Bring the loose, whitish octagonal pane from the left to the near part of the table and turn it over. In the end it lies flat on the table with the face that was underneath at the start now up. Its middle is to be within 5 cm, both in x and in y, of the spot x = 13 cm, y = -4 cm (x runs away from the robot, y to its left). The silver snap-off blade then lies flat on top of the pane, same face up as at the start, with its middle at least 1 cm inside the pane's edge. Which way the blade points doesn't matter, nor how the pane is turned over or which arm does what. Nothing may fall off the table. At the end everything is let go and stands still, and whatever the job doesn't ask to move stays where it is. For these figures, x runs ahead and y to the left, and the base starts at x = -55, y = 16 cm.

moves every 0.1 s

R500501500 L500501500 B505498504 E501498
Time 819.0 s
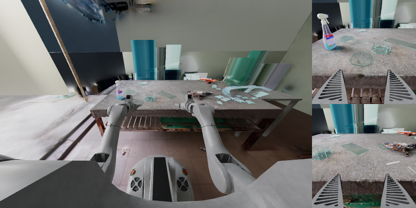C530 R565609442498540591600500502119e556591284 L446611440497543590600500503119e440590283 E500530

B509496507
B514494509
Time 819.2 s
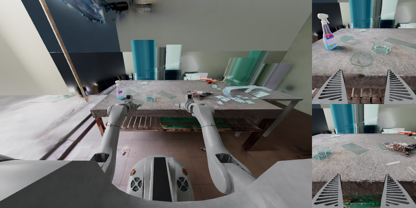C530 R565609443498540591600500503119e557591285 L446611440497543590600500503119e441590283 E500530

B517492510
B519491511
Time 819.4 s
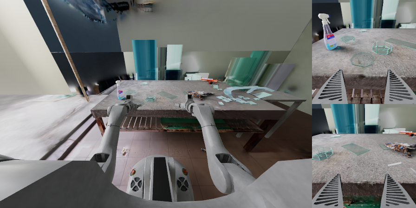C529 R565608445499540591600500501119e555589287 L447609444498543590600500502119e439589287 E500530

B520490511
B520490511
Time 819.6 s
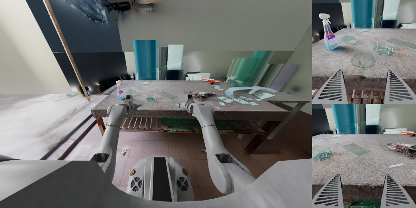C530 R563611441499540591600500501119e552593283 L444613440498543590600500502119e436592283 E500530

B520490511
B520490511
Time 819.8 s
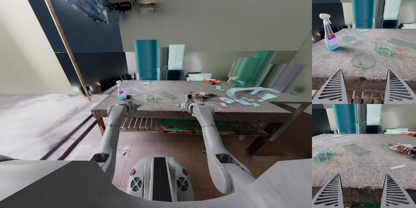C530 R565610442500540591600500500119e553592284 L446612442499543590600500501119e437591285 E500530

B520490511
B520490511
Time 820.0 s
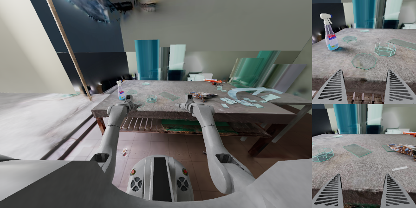C529 R567610443500540591600500500119e555592285 L448612443499543590600500501119e439591286 E500530

B520490511
B520490511
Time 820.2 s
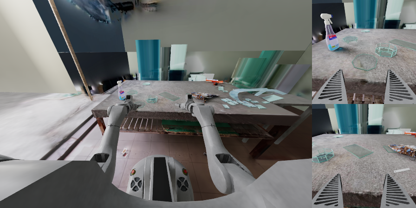C531 R568616443499540591600500501119e558598285 L449618441498543590600500502119e442597284 E500530

B520490512
B520490512
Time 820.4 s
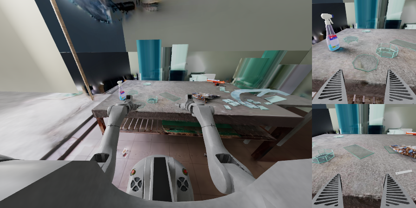C530 R564611443499540591600500501119e553592285 L446612442499543590600500502119e437592285 E500530

B520490512
B520490511
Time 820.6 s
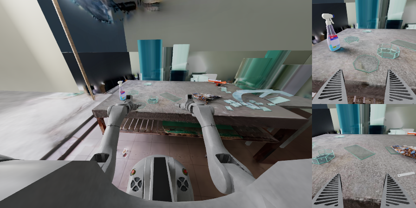C530 R569614441499540591600500501119e558596283 L450616440498543590600500502119e442595282 E500530

B520490511
B520490511
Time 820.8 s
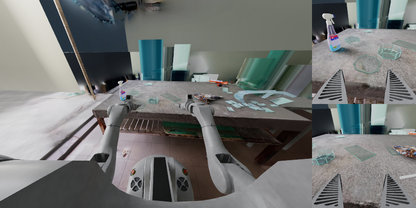C530 R563611442499540591600500501119e552593284 L444612441498543590600500502119e436592284 E500530

B520490511
B519490511
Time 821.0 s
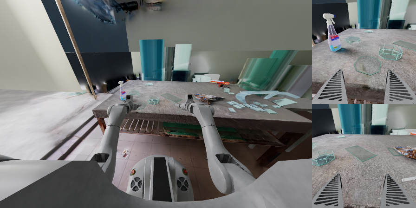C530 R564612440500540591600500500119e552593282 L446613440499543590600500501119e436593283 E500530

B519490511
B519490511
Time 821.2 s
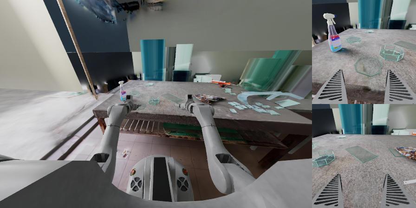C530 R564611443499540591600500501119e553592285 L445612442499543590600500502119e437592285 E500530

B520490511
B520490511
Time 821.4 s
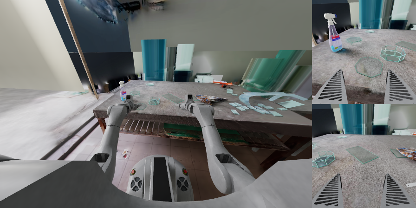C530 R566609444500540591600500501119e554591286 L447611444499543590600500501119e438590287 E500530

B520489511
B520489511
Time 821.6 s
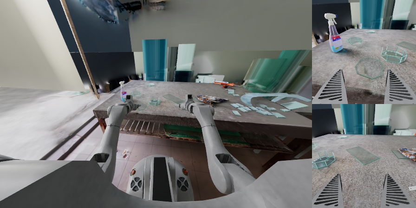C530 R563610443499540591600500501119e553592285 L445612442498543590600500502119e437592285 E500530

B520489511
B520490511
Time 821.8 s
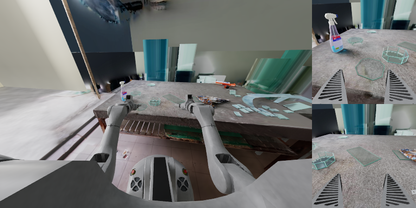C529 R561608443500540591600500500119e549590285 L443609443499543590600500501119e433589286 E500530

B520490511
B520490511
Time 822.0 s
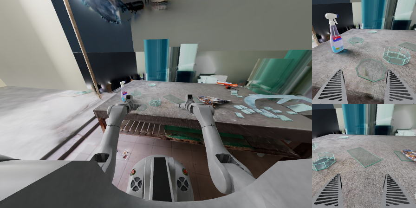C530 R565609443498540591600500502119e555591285 L446611441498543590600500503119e439591283 E500530

B520490511
B519490511
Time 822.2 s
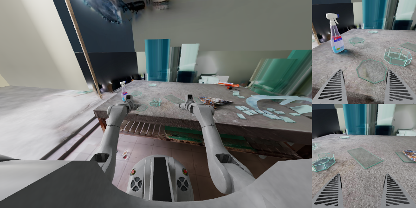C530 R563610442500540591600500500119e552592285 L445612442499543590600500501119e436591285 E500530

B519490512
B519490511
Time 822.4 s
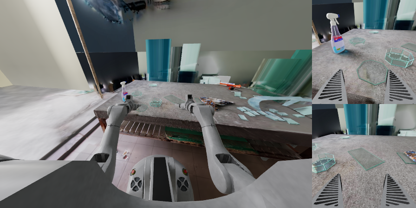C530 R566609441500540591600500500119e554590283 L448610441499543590600500501119e438590284 E500530

B520490511
B520490511
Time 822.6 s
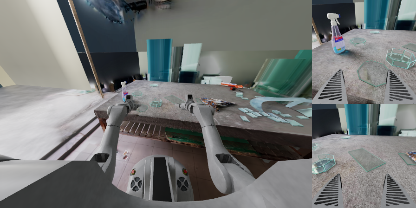C530 R565610443500540591600500500119e552591285 L446611443499543590600500501119e436591286 E500530

B520489511
B520489512
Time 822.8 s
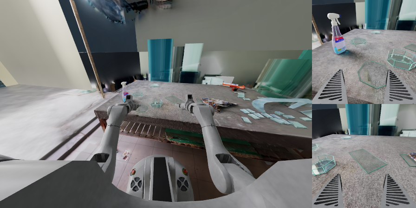C530 R564611443500540591600500501119e552593285 L445612442499543590600500501119e436592285 E500530

B520489512
B520490511
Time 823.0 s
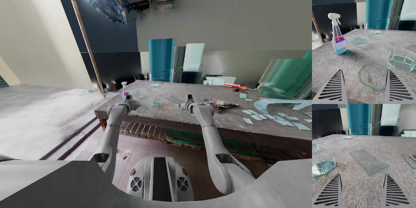C531 R564615440499540591600500501119e554596282 L446616438498543590600500502119e438596281 E500530

B520490511
B519490511
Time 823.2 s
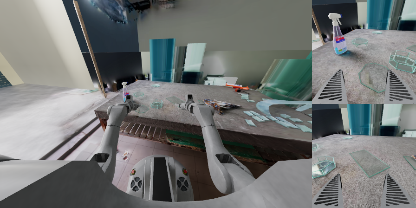C530 R566613440500540591600500500119e554594282 L447614440499543590600500501119e438594282 E500530

B519490511
B519490511
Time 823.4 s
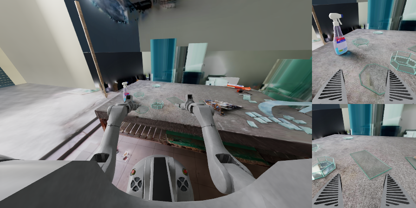C530 R566609442500540591600500500119e554591284 L447611442499543590600500501119e438591285 E500530

B519489511
B520489511
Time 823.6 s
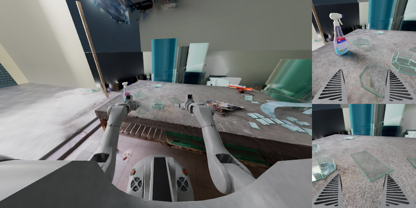C530 R564610442500540591600500501119e552592284 L445612441499543590600500501119e436591284 E500530

B520489511
B520489511
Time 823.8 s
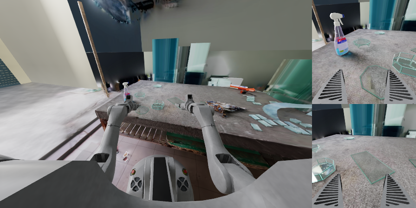C530 R565610443499540591600500501119e555592285 L446612441498543590600500502119e439592284 E500530

B520490511
B520490511
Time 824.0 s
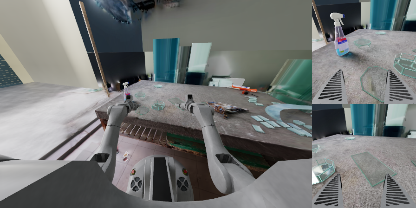C530 R565609446499540591600500501119e554590288 L446610445498543590600500502119e438590288 E500530

B519490511
B519490511
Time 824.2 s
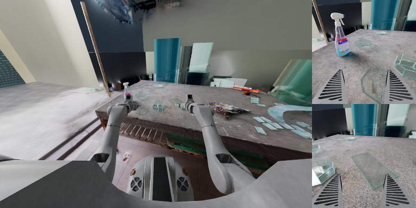C530 R563611443500540591600500500119e551592285 L445612443499543590600500501119e435592285 E500530

B519490512
B519489512
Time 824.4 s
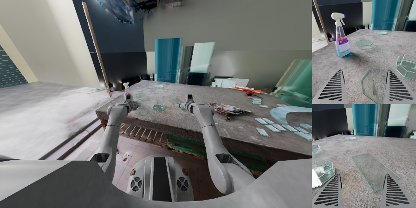C530 R563613441499540591600500501119e553594283 L444614440498543590600500502119e437594282 E500530

B520489512
B520489511
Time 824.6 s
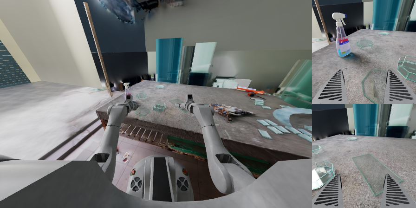C530 R562611441499540591600500501119e551593283 L443613441499543590600500502119e435592283 E500530

B520489511
B520490511
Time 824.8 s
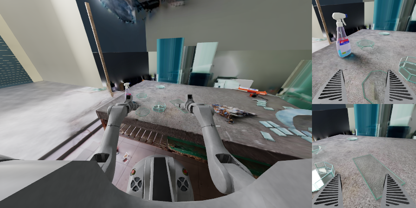C530 R563607445500540591600500501119e552589287 L444608444499543590600500501119e436588287 E500530

B519490511
B519490511
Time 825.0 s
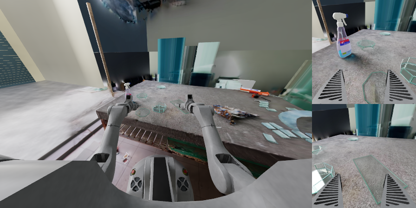C530 R565611442499540591600500501119e554592284 L446612441498543590600500502119e438592284 E500530

B519490511
B519489511
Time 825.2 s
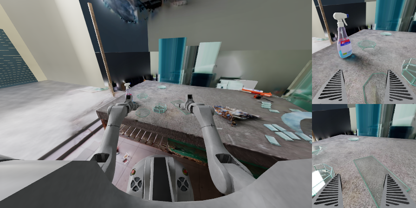C530 R564611443499540591600500501119e554593285 L445613442498543590600500502119e438593284 E500530

B519489511
B520489511
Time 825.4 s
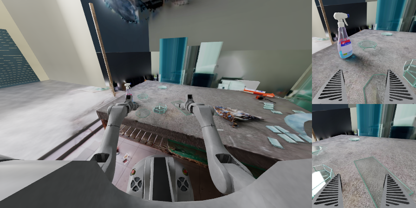C530 R565606444500540591600500500119e553587286 L446607444499543590600500501119e437587287 E500530

B520489511
B520490511
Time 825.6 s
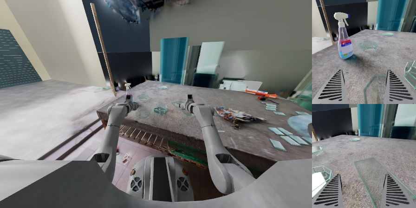C529 R561607445499540591600500501119e550589287 L443609444499543590600500502119e434588287 E500530

B520490511
B519490512
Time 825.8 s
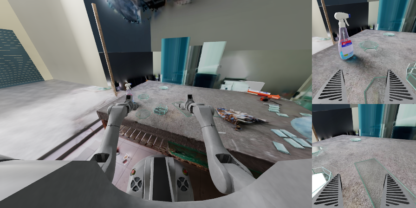C530 R562610440500540591600500500119e549592282 L443612440499543590600500501119e433592283 E500530

B519489511
B519489511
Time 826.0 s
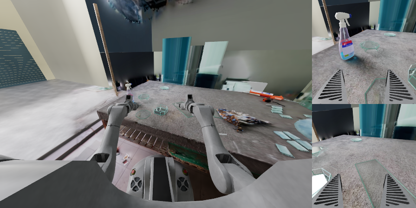C530 R567604443499540591600500502119e558585285 L449605441498543590600500503119e442585284 E500530

B519489511
B515491508
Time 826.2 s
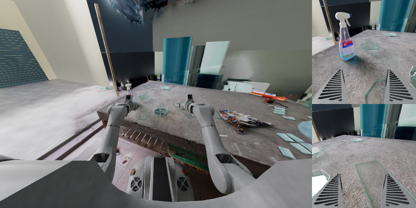C530 R565609444499540591600500501119e555591286 L446611443498543590600500502119e439590286 E500530

B510494505
B506496502
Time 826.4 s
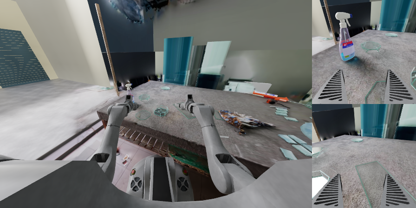C531 R568614438502540591600500498119e553595280 L449615440501543590600500499119e437595283 E500530

hold
hold
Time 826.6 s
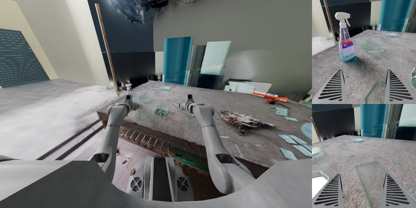C531 R568614438502540591600500498119e553595280 L449615440501543590600500499119e437595283 E500530

hold
hold
R507502491497495498460 L503502499499500500460
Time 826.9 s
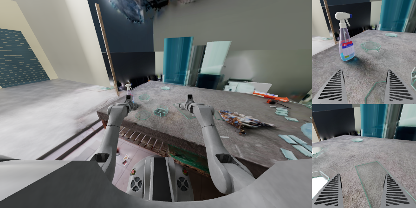C531 R568613437500541591600500500109e554595280 L449615440501543590600500499109e437595283 E500530

R515503481495490496460 L506504496498499500460
R530506466492483492460 L511507493497498500460
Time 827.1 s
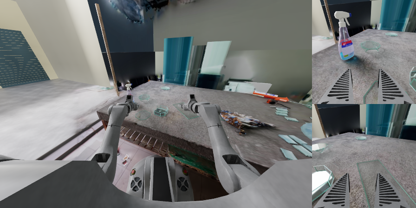C531 R569614432492545589599497511070e563596279 L451616439500544590600500500070e438595283 E500530

R540508456489478489460 L514509491497498500465
R549508452488477487461 L516510489497498500475
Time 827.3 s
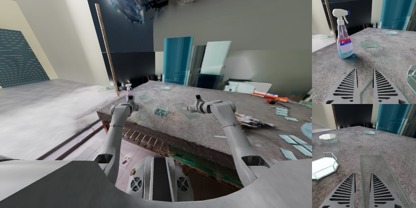C531 R575616423480552583596492529035e580595277 L454617437499546589600500501041e441596283 E500530

R550507452488477487484 L515511488496497500500
R551507452488478487500 L515511489496497500500
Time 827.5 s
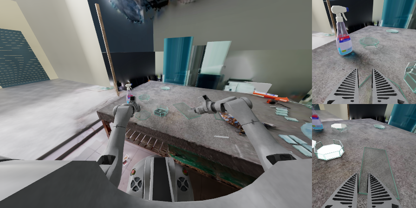C531 R583617413470561573588488546025e598589274 L456619435497548588600500504038e444596282 E500530

R550507453489478487500 L516510489496498499500
R546508453489476488500 L516510489496498499500
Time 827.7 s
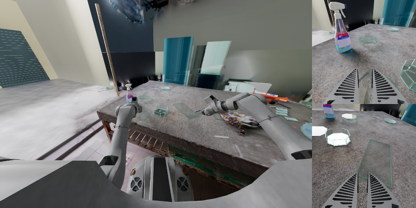C531 R590619402463569562578486562025e610580271 L460621433496550586600499505038e447596282 E500530

R546508452488476488500 L515510489497498500500
R547504454489477488500 L514511490497498500500
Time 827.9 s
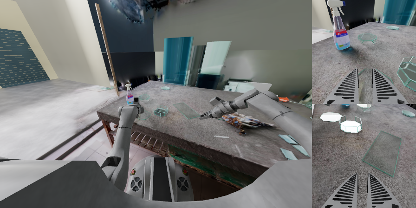C531 R597622391458577548564488576025e618572270 L462622431495552586600499507038e450597281 E500530

R547500457490477488500 L513512490496498500500
R547500458490477488500e524453505 L512513491497498500500e503501499
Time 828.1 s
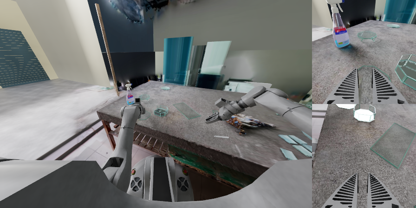C531 R604625379457584532548491587025e623564270 L465624429494553584600499508038e452597280 E500530

R545498460491477489500e527439505 L511514492e499501498
R549491469495482490500 L506515494498499501500
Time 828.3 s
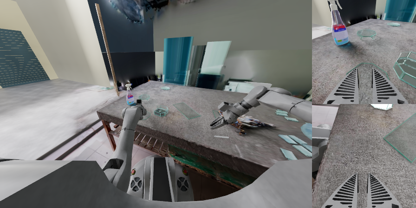C531 R610629370459589519534496594025e627555271 L467627427492554584600500509038e452597280 E500530

R546492471496482491500e515447506 L506516495
R540494477497485493500e509459506 L506513497
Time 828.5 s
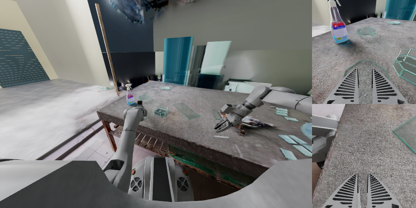C531 R616632364461592511525499597025e629549272 L468629427492555583600500509038e452598279 E500530

R535495481498487495500e505468506 L504512497499500500500
R528493489500491496500e503476504 L503509498e494500501
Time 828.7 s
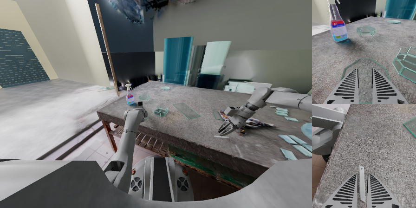C531 R621634358464593504518502598025e630545272 L469631426493555583600500509038e452598278 E500530

R520489498502494498500e502484503 L502506499e492500502
R508486509504498500500 L498504500
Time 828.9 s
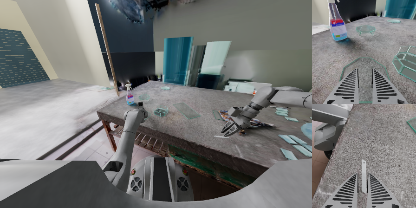C531 R624632357464593504514501599025e630542273 L469632426492555583600500509038e451598278 E500530

R501492507 L500502500
R500497503 L501502500
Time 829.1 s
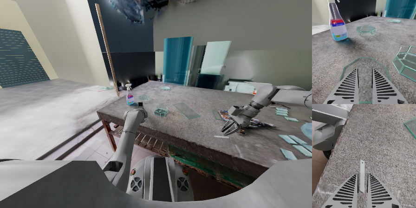C531 R625631358464593505514500599025e630542273 L468632426492555583600500509038e451598278 E500530

R500499502 L501502500
L501502499
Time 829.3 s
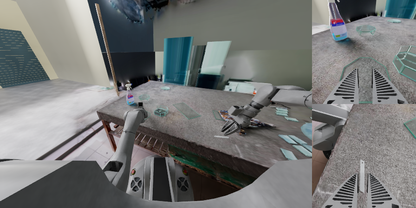C531 R625631358464593505514500599025e630541273 L469632426492555583600500509038e451598278 E500530

L501501500
hold
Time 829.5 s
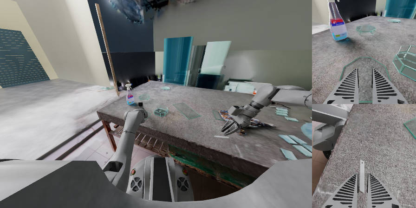C531 R625631358464593505514500599025e630541273 L469632426492555583600500509038e451598279 E500530

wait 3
L499500511498500499500
L498501521496500499500
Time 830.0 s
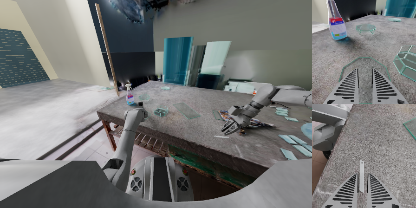C531 R625631358464593506514500599025e630541273 L468633428492557582600500509038e451596282 E500530

L496499537493500499500
L497498548492500499500
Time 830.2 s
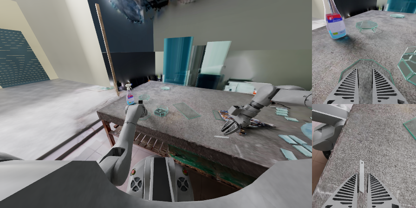C531 R625631358464593506514500599025e630541273 L467635436492562578600500510038e451590292 E500530

L497493553492500499500
L498492552492500499500e490435564
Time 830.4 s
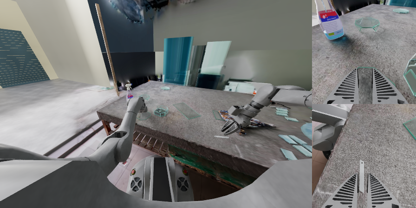C531 R625631358464593506514500599025e630541273 L467636445493568573600500510038e450580304 E500530

L499494540496501499500e489447546
L492497528
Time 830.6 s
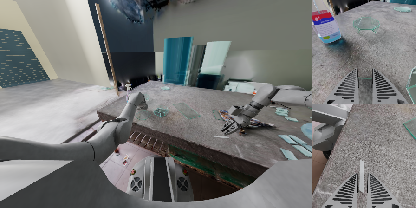C531 R625631358464593506514500599025e630541273 L467636452493569572600500510038e448570312 E500530

L497504513
L500505505
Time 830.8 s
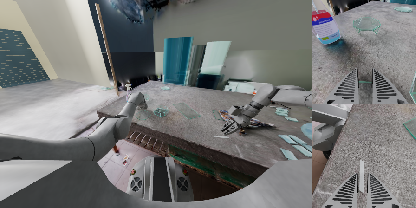C531 R625631358464593506514500599025e630541273 L466637454493569572600500510038e448568314 E500530

L500506501
L500506500
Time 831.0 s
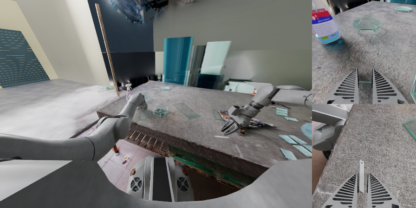C531 R625631358464593506514500599025e630541273 L466638454493569572600500510038e448568314 E500530

L500506497
L501509494
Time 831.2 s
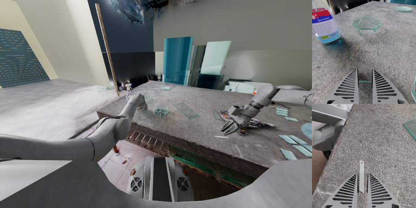C531 R625631358464593506514500599025e630541273 L466638454493568573600500510039e447569313 E500530

L501507491e498507495
L501507488e498509494
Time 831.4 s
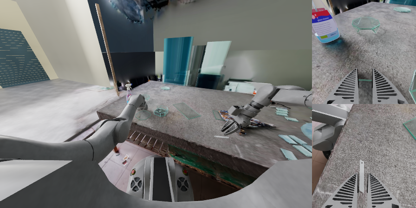C531 R625631358464593506514500599025e630541273 L467638453494568573600500509039e447571312 E500530

L499508482
L500507477
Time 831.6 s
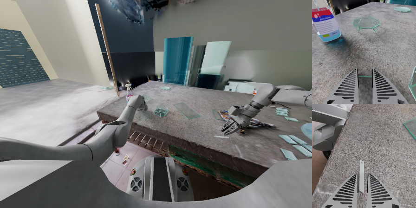C531 R625631358464593506514500599025e630541273 L467638450493568573600500509039e447574309 E500530

L502508475
L503508474
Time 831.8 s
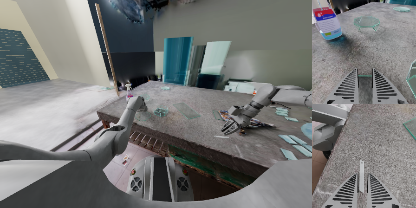C531 R625631358464593506514500599025e630541273 L467638446493568573600500510039e447579305 E500530

L504508474
L504508474
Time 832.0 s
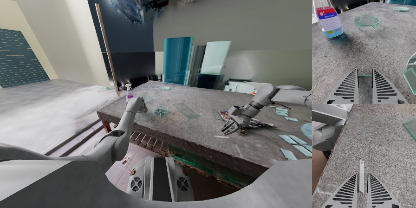C531 R625631358464593506514500599025e630541273 L467638441493568573600500510039e447583301 E500530

L504509473
L503509473
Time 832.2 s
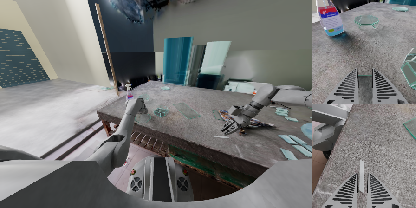C531 R625631358464593506514500599025e630541273 L467638437493567574600500510039e448586298 E500530

L504509473
L504509473e497512484
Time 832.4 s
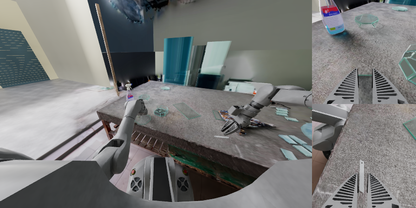C531 R625631358464593506514500599025e630541273 L468637433493567574600500510039e448589294 E500530

L504510472497500500500e496512484
L500510473
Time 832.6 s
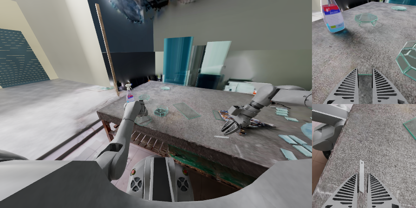C531 R625631358464593506514500599025e630541273 L469637429493568573599500510039e447591291 E500530

L501510476
L502509478
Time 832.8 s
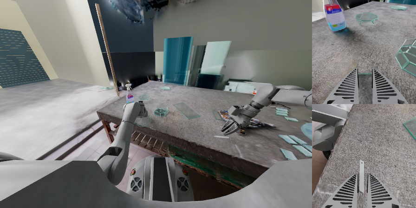C531 R625631358464593506514500599025e630541273 L469637425493568573599500510039e447592289 E500530

L502509483
L502509486
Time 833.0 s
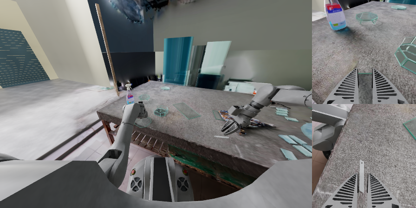C531 R625631358464593506514500599025e630541273 L469637423493568573599500510039e447594287 E500530

L502509490e494502496
L502509493e494501499
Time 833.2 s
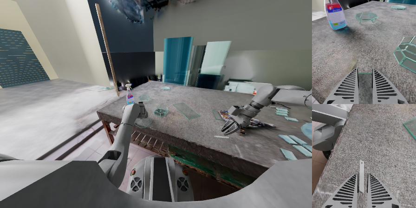C531 R625631358464593506514500599025e630541273 L469637422493568573599500510039e447594287 E500530

L499509495
L499509495
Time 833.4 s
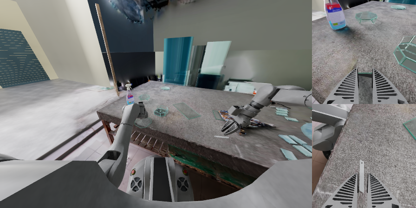C531 R625631358464593506514500599025e630541273 L469637422493568573599500510039e446594287 E500530

L500509495
L500509495
L499509495
L499509495
L500495497499501501500
L499481499500501502500
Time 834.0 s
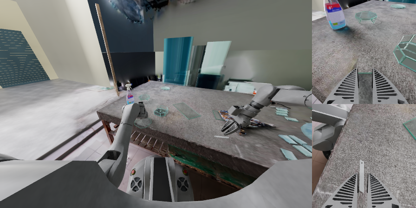C531 R625631358464593506514500599025e630541273 L469636421493568573600501509039e446594287 E500530

L497478488504509515500
L495482475507516527500
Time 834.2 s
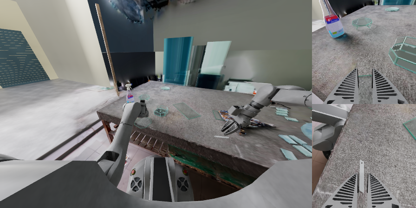C531 R625631358464593506514500599025e630541273 L471630419491563577599513501039e442594286 E500530

L486496464506518533500
L484499464506518534500
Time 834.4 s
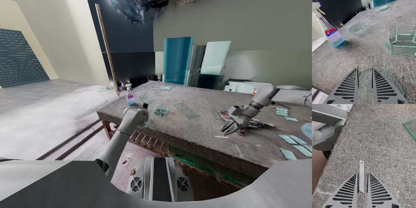C531 R625631358464593506514500599025e630541273 L470629411488556582592536489039e433594282 E500530

L483500465507518534500
L483500466507518534500e441478491
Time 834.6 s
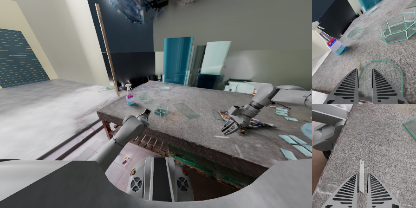C531 R625631358464593506514500599025e630541273 L469629404487549586579558479039e422591279 E500530

L484500467507518534500e445471497
L483497470508518534500
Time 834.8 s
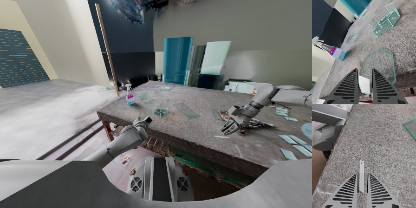C531 R625631358464593506514500599025e630541273 L468630396489542590559576472039e411586279 E500530

L483495472509518534500
L484496473509518534500
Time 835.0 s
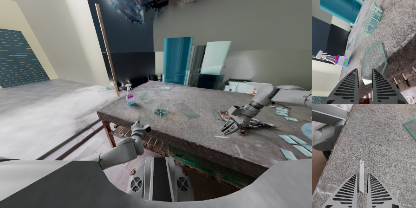C531 R625631358464593506514500599025e630541273 L467632388493534594535589470039e404580280 E500530

L485497476511516531500
L486498480513515529500
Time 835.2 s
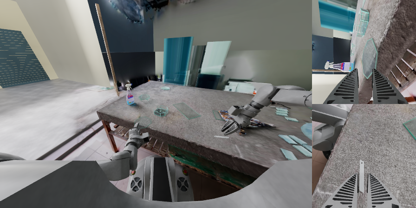C531 R625631358464593506514500599025e630541273 L466633382499525597511596475039e401576281 E500530

L491508489515508517500
L494514500518501505500
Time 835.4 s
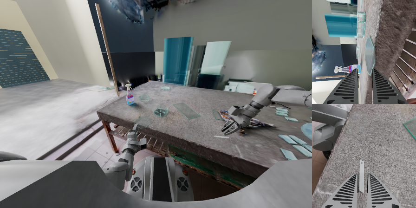C531 R625631358464593506514500599025e630541273 L463633382501512599501599488039e401577280 E500530

L504525501514500501500
L509525505510500500500e528533481
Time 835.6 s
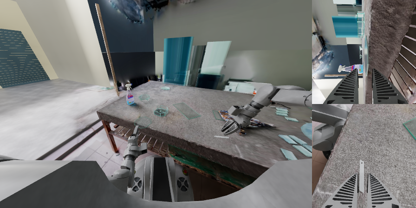C531 R625631358464593506514500599025e630541273 L464637383500502600500600498039e406583277 E500530

L510511515506500500500e521522488
L511515512
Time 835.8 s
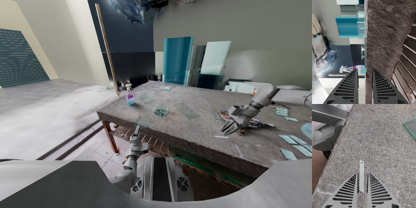C531 R625631358464593506514500599025e630541273 L465640385500500600500600500039e410587275 E500530

L508502515
L506496514
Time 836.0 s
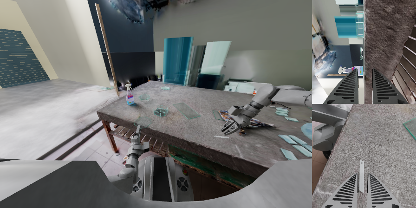C531 R625631358464593506514500599025e630541273 L467641388500500600501600500039e412588276 E500530

L504497508e503504496
L502498504e501504494
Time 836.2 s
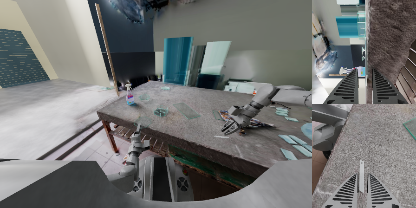C531 R625631358464593506514500599025e630541273 L467639390500499600501600501039e412588276 E500530

L501504497
L501501499
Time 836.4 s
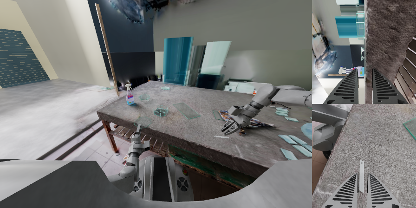C531 R625631358464593506514500599025e630541273 L467640389500499600501600501039e412589275 E500530

hold
hold
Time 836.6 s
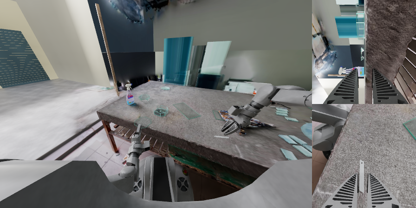C531 R625631358464593506514500599025e630541273 L467640389501500600501600500039e412589275 E500530

hold
L500500500500500500461
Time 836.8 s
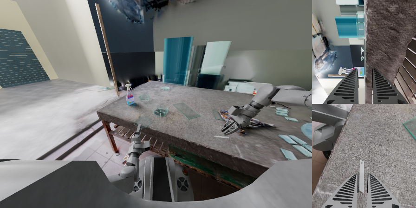C531 R625631358464593506514500599025e630541273 L467640389501499600501600501028e412589275 E500530

L500499500500500500461
L500499500500500500483
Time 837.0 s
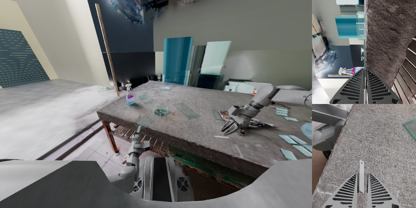C531 R625631358464593506514500599025e630541273 L468640389501500600501600500004e412589275 E500530

hold
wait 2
L502488501500501498497
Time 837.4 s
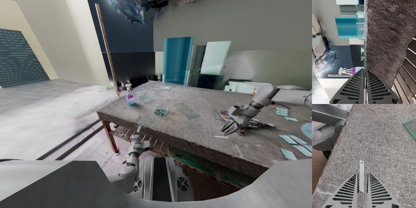C531 R625631358464593506514500599025e630541273 L468639389501500600501600500004e412588275 E500530

R499501500 L505475501500502497497
R499503500 L516459500498506487497
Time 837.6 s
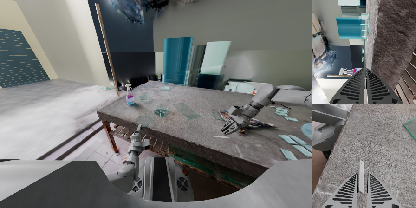C531 R624631359464593506514499599025e630541273 L470633389503501600506600499004e408586275 E500530

R499504500 L526449499495510477497
R498505499 L535461495492512469497
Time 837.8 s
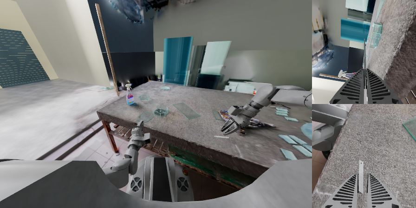C531 R624631359464593506514499599025e630542273 L475623389511504599525597494004e401581274 E500530

R498505498 L539477491489512466497e477484482
R498505497 L542485489488512465497e483489482
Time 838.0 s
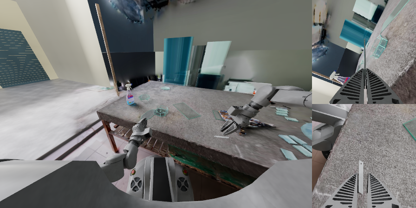C531 R624632359464593506514499599025e630542273 L483618388520508598547587483004e397577271 E500530

R499506497 L543489486488512465497
R499506497e501494500 L541488488488512465497
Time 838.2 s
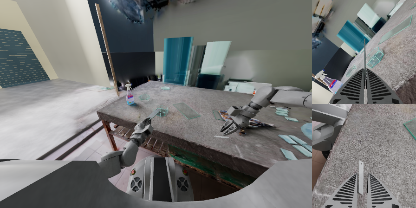C531 R624634357464593505514500599025e630541273 L491616386531511595565570471004e394576268 E500530

R498506497e501493500 L541487489488511465497
R497493510 L540489489486510465497
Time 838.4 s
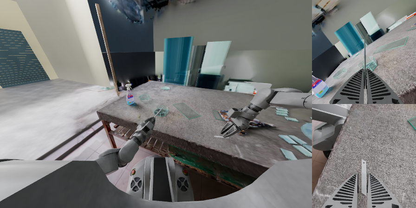C531 R624635357464593505515500599025e630540272 L499613383541511591577548459004e393575267 E500530

R497497505 L538490488485510465497
R497502501 L537491487484509466497
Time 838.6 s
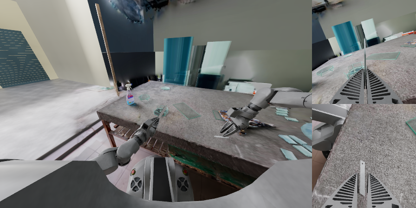C531 R623634358464593506514499599025e630540272 L507612381550511586583523449004e394576266 E500530

R498503500 L536494486483508466497e511516490
R498504499 L536497484481507467497e513519489
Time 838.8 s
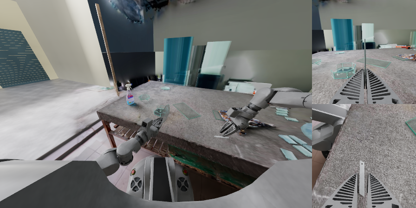C531 R623635358464593506514499599025e630540273 L514611378557510581582495443004e396579264 E500530

R497504499 L535501481479507468497
R497505498 L534503480478507469497
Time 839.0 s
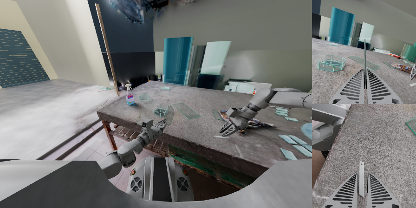C531 R623635358464593506514499599025e630540272 L522612373564509577575468442004e398582262 E500530

R497506498 L532504480477506470497
R497506497e500494501 L531507478475506472497
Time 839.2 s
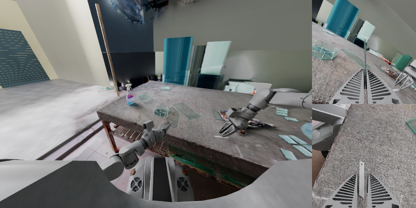C531 R623637357464593505514500599025e630540272 L528614369569509572563443447004e401585261 E500530

R497505497e500493501 L530509477474507472497
R498492510 L530512476474508473497
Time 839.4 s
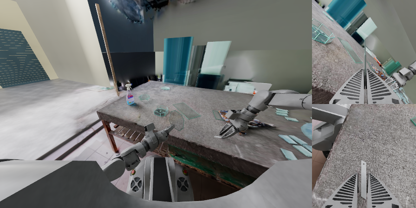C531 R622637357464593505514500599026e630539272 L535616363575508566546422457004e403587260 E500530

R498497505 L530513476474507474497
R499503501 L531516475473507474497e518516493
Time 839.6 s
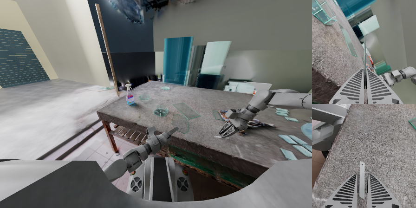C531 R622637358464593506514499599026e630539273 L541619358579506561529408472004e405589259 E500530

R499504501 L532520474473508473497
R499505500 L527530479479506479497
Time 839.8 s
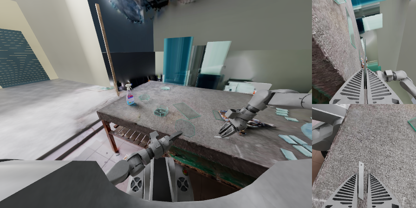C531 R622637358464593506514499599026e630539273 L547624353583503556511401489004e410592258 E500530

R499506498 L521539484485504486497
R499505498 L513535492491502492497
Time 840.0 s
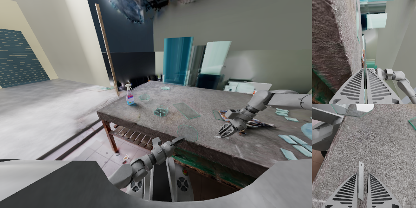C531 R622638358464593506514499599026e630539273 L550632349585501553503400498004e414595259 E500530

R500505498e500494502 L509528497495501496497
R500505498e500493503 L504517501498501498497
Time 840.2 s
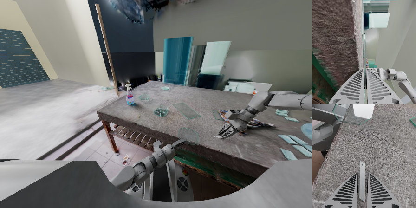C531 R622639357464593506515500599026e630539273 L552638348585501553501400501004e416596260 E500530

R500500500 L500500500500500500497 B500500500
R500500500 L500500500
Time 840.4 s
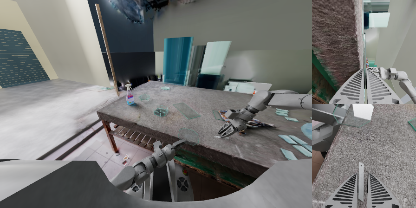C531 R621638358464593506514499599026e630539273 L552638348585501552501400500004e417596260 E500530

R501503497 L500503500
R502502498 L500503500
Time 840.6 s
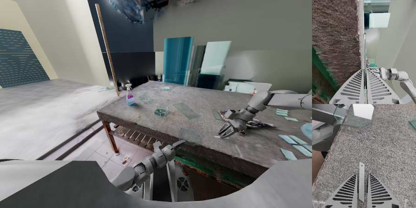C531 R621638358464593506514499599026e630539273 L552639348585501553501400500004e417596260 E500530

R502502499
R502502499 L501502502499500499497
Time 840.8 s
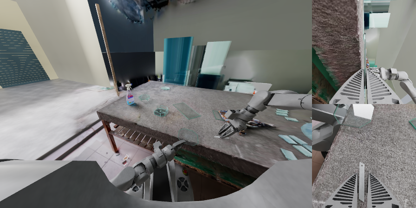C531 R621638358464593506514499599026e630539273 L552639348585502553501400501004e417596260 E500530

R502502499 L502505502
L502503502
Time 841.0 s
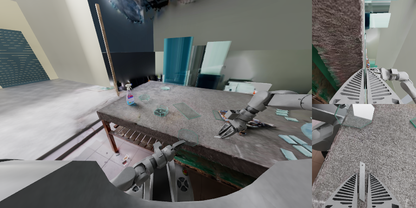C531 R621639357464593506514500599026e630539273 L552640348585501553501400501004e418597261 E500530

L502501502499500498497
L501501501
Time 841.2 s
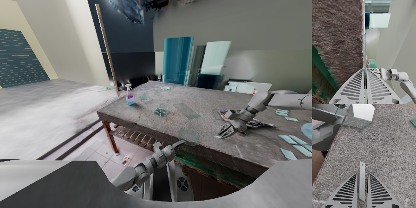C531 R622639357464593506514500599026e630539273 L552641349585501553500400501004e418597261 E500530

hold
hold
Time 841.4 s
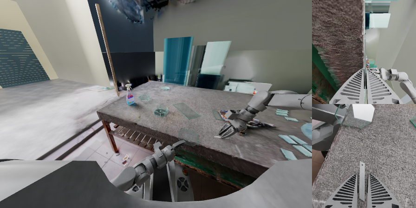C531 R622639357464593506514500599026e630539273 L552641349585501553500400501004e418597261 E500530

hold
R500501500
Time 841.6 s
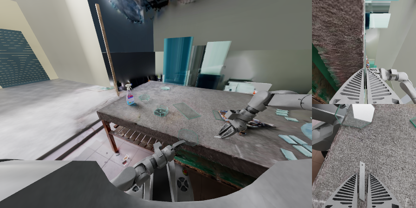C531 R622639357464593506514500599026e630539273 L552641349585501553500400502004e418597261 E500530

R500503500
R500503500
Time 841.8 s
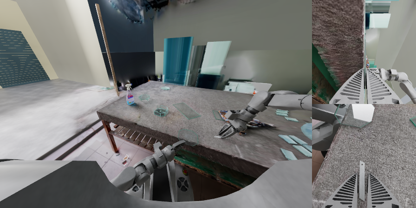C531 R622639357464593506515499599026e630539273 L552641349585501553500400502004e418597261 E500530

R499503500
R499502500
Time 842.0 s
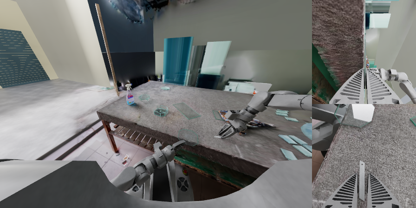C531 R622639358464593506514499599026e630539273 L552641349585501553500400502004e418597261 E500530

R499502500
R499502500
R499502500
R499502500
R499502499
R499502499
R499502500
R499502500500500501495 L500500500500500500531
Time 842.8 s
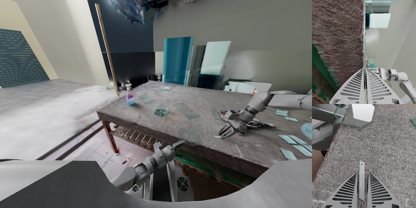C531 R622639358464593506514499599026e630539273 L552641349585501553500400502008e418597261 E500530

R499502499500500501495 L500500500500500500531
R499502500500500500495 L497500493500500500520
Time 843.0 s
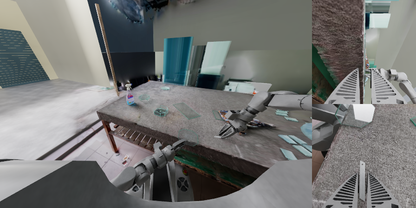C531 R622639357464593506514500599023e630539273 L552640348585500552499400502032e418597261 E500530

R499501500500500500495 L494500486
R499501500500500500495 L489502476503500503500
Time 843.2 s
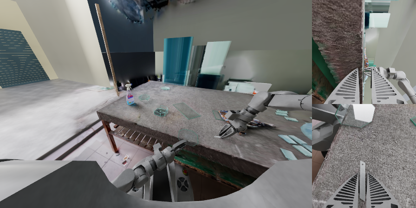C531 R622639357464593506514500599019e630539273 L551640345585500552499400501033e416596259 E500530

R499499500500500500495 L486503470507500505500
R499499499500500500495e501492501 L493503480521499514500
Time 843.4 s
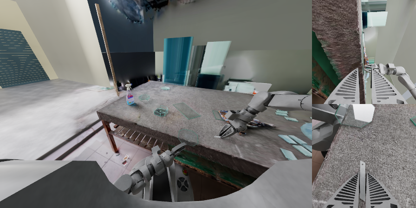C531 R622639357464593506515500599015e630539273 L549640339586500552505401491033e414596255 E500530

R499499500500500500495e500492502 L502504491533499522500
R499498502500500500495 L505499499537499524500
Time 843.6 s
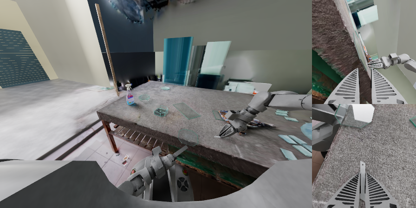C531 R622639357464593506515499599011e630538273 L550640337586501552521408466033e414596254 E500530

R501498499499500500495 L506499502538499524500
R500498500 L505498504538499523500e510505499
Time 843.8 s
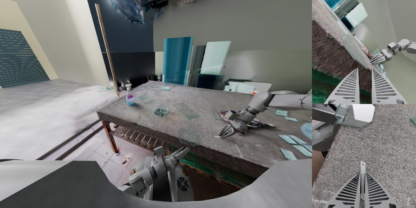C531 R622639357464593505515500599009e630538273 L552640337586501551535427441033e416597255 E500530

R499498501e500491502 L505498504538498523500e509505500
R498498501e500490502 L506500501537498523500
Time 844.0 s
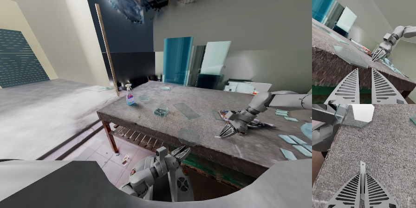C531 R622639357464593505516500599009e630536273 L553640336585501552546453425033e418597255 E500530

R499495503 L507498501537499523500
R498497503 L504496504529499518500
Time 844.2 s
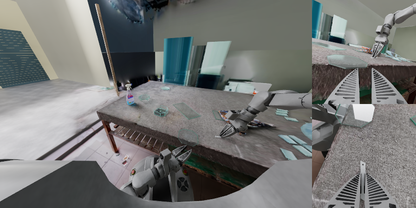C531 R622639357464593506515500599009e630535274 L555640336585501552551482416033e419598257 E500530

R498499501 L503496503522499513500
L501498502512499507500
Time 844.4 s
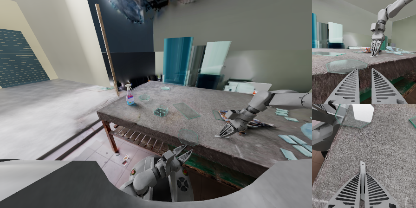C531 R622639357464593506515500599009e630536274 L556639336585500553553497415033e419598258 E500530

L499499501503500501500
hold
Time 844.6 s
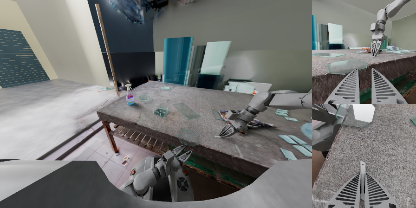C531 R622639357464593505515500599009e630535274 L555639336585500553553498415033e419598258 E500530

hold
hold
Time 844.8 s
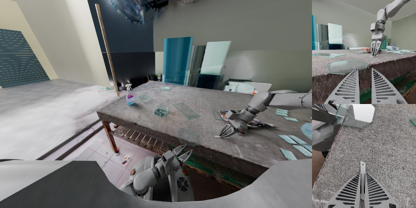C531 R622639357464593505515500599009e630535274 L555639336585500553553498415033e419598258 E500530

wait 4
R497491501 L502500505
R495481502 L505500510
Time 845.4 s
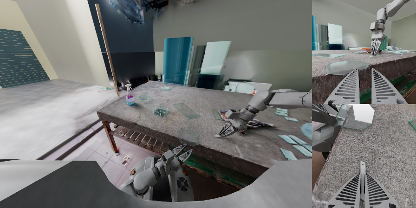C531 R621636357463593505515500599009e631535273 L556639337585500553552499415033e420598259 E500530

R477478504500507500500 L507500514
R459478508500514500500 L507501516
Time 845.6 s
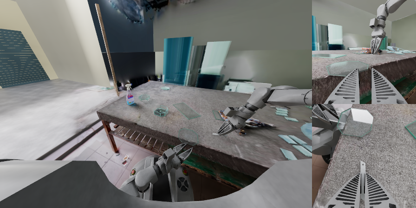C531 R614632358464593508522501598009e631533270 L557639340585499552552499415033e421598260 E500530

R448485510500519500500 L506501515
R444494510500521499500 L506500513
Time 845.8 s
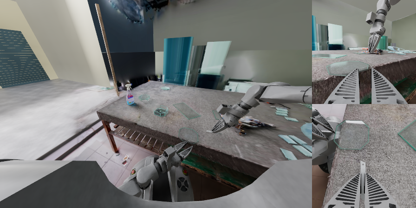C531 R603630362465593513536500593009e632532268 L558639343585499552552499415033e423598262 E500530

R442499507500521500500 L504500509
R442499505500520500500 L503500506
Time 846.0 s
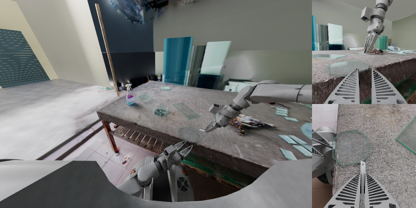C531 R591630364467592519551500586009e632531268 L559639344585499552552499415033e423599263 E500530

R443498507499520499500 L498501497
R443500506499520498500 L495501489
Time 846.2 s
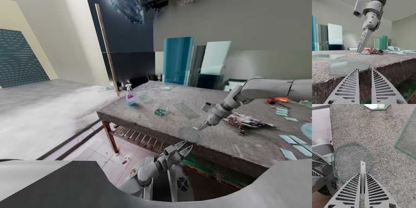C531 R579628367470592525564500577009e631530273 L559639343585499552552499415033e422598262 E500530

R449508503499517498500 L480496485
R452512501498515499500 L466490484
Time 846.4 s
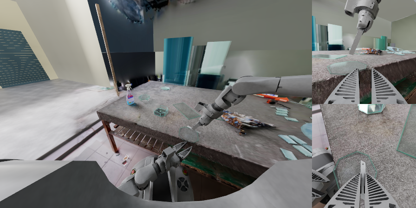C531 R569629369474592528573500568009e629529279 L554637340585499552552499415033e418597260 E500530

R469517499498507499500 L457487493
R485519498 L456485499
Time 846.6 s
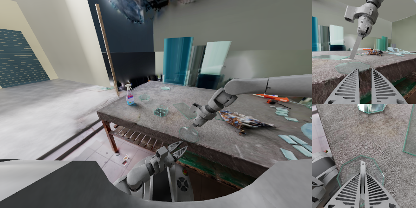C531 R564632369476593529576500565009e627529283 L546634340585499553553498415033e411593258 E500530

R494515499 L465487501
R498513498 L473491500
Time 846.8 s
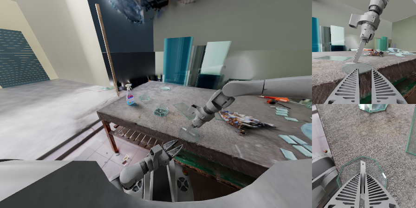C531 R563634369475593528575500566009e627530284 L539631341585499553553498415033e406590257 E500530

R500511498 L486496500
R501508499 L496500499e497499494
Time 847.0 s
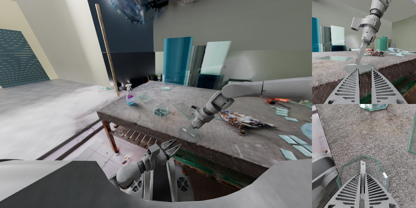C531 R562636369475593528576500566009e627531284 L537630341585499553553499415033e404589257 E500530

R502506499 L499500500e500501495
R502505500 L501501498
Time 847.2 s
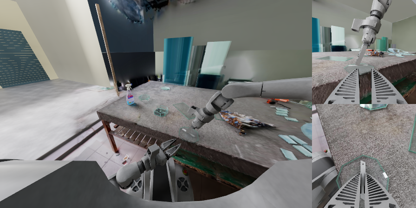C531 R562636369475593528576500566009e627531284 L537630341585499553553498415033e404589256 E500530

R502504500
R502503500
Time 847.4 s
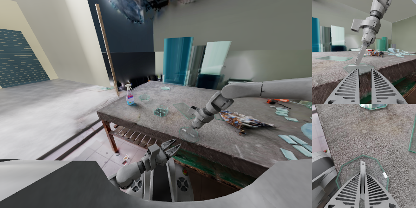C531 R562636369475593528576500566009e627531284 L537630340585499552552498415033e404589256 E500530

R502503499
R501503499
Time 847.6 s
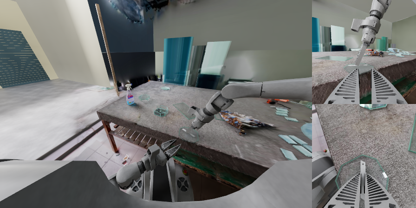C531 R563637369475593528575500566009e627531284 L537630340585500552552498415033e404589256 E500530

R501502499
hold
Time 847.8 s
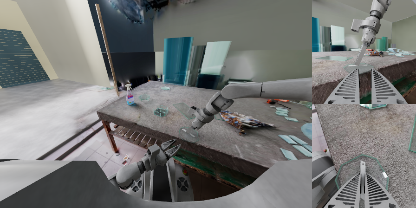C531 R563637369476593528575500566009e627531284 L537630340585500552552498415033e404589256 E500530

hold
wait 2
R499500500500500500517
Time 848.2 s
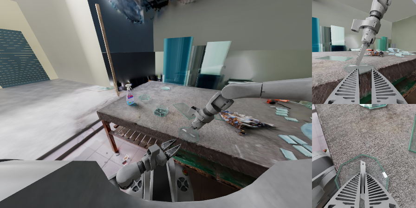C531 R563637369476593528575500566012e627531284 L537630340585500552552498415033e404589256 E500530

R499499501500500501517
R499493502501500501511
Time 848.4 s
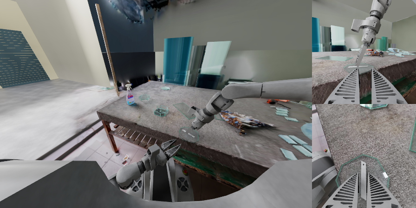C531 R563637369475593528575501566023e627531284 L537630340585500552552498415033e404589256 E500530

R500487502502500501500
R503468501507500505500
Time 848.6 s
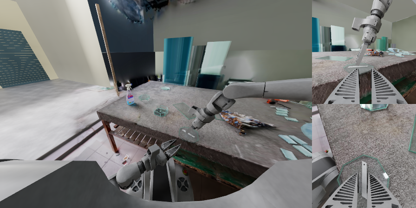C531 R562634368473592530575500566024e628531280 L537630340585500553552498415033e404589255 E500530

R506453499511500509500
R506456500511501510500
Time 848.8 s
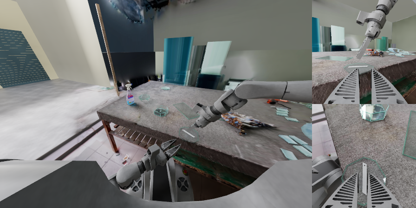C531 R563625367467587536575500567025e631532271 L537630340585500552552498415033e404589255 E500530

R505465501510501508500
R503480501506501504500
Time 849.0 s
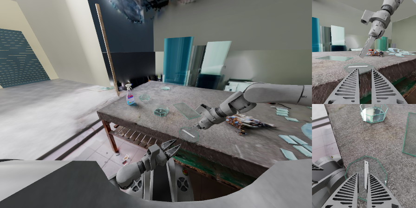C531 R564626362464586536575503566025e633532264 L537630340585500552552498415033e404589255 E500530

R501471515508500503500e501485489
R501469522508500502500e500490496
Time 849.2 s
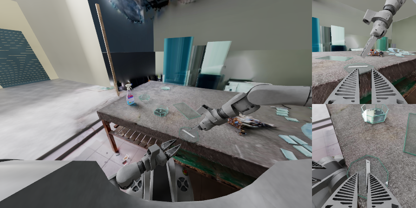C531 R564623363463584539575502566025e633529261 L537630340585500552552498415033e404589255 E500530

R501472524507501500500
R501490509
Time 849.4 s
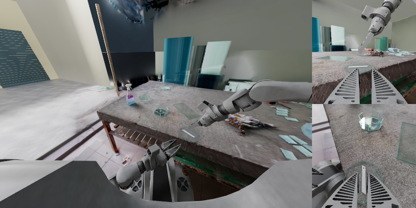C531 R565620366463583542575500566025e633528261 L537630340585500552552498415033e404589255 E500530

R499495504
R499496503
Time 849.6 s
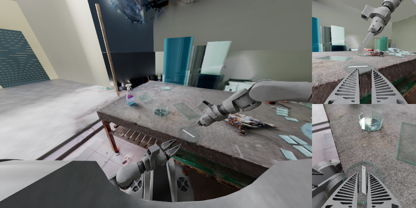C531 R564619366463583542575500566025e633528261 L537630340585500552552498415033e404589255 E500530

R500496503
R500497503
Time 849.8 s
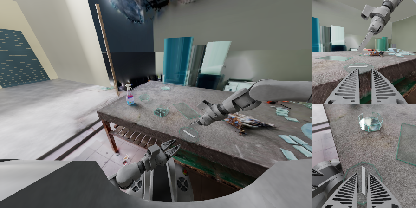C531 R564619367463583542575500566025e633528261 L537630340585500552552498415033e404589255 E500530

R500499502
R501500501
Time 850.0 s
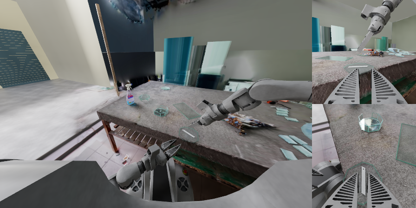C531 R564619367463583542575499566025e633528261 L537630340585500552552498415033e404589255 E500530

hold
hold
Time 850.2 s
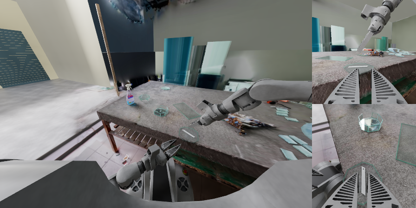C531 R564619367463583543575499566025e633528261 L537630340585500552552498415033e404589255 E500530

hold
hold
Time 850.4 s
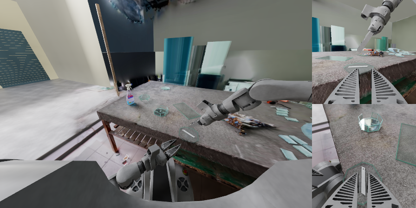C531 R565619367464583543575499566025e633528261 L537630340585500552552498415033e404589255 E500530

hold
hold
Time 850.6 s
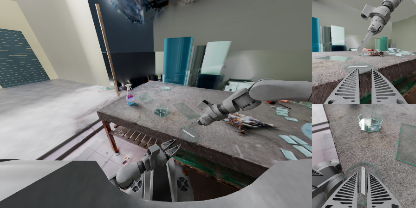C531 R565619367464583543575499566025e633528261 L537630340585500552552498415033e404589255 E500530

hold
hold
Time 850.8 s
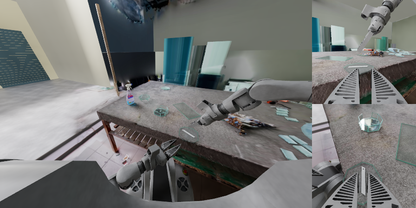C531 R564619367463583543575500566025e633528261 L537630340585500552552498415033e404589255 E500530

hold
hold
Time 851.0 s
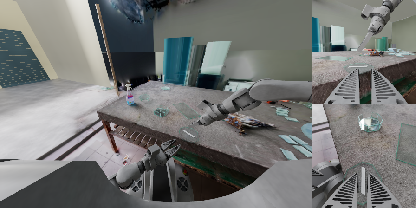C531 R565619367463583543575499566025e633528261 L537630340585500552552498415033e404589255 E500530

done
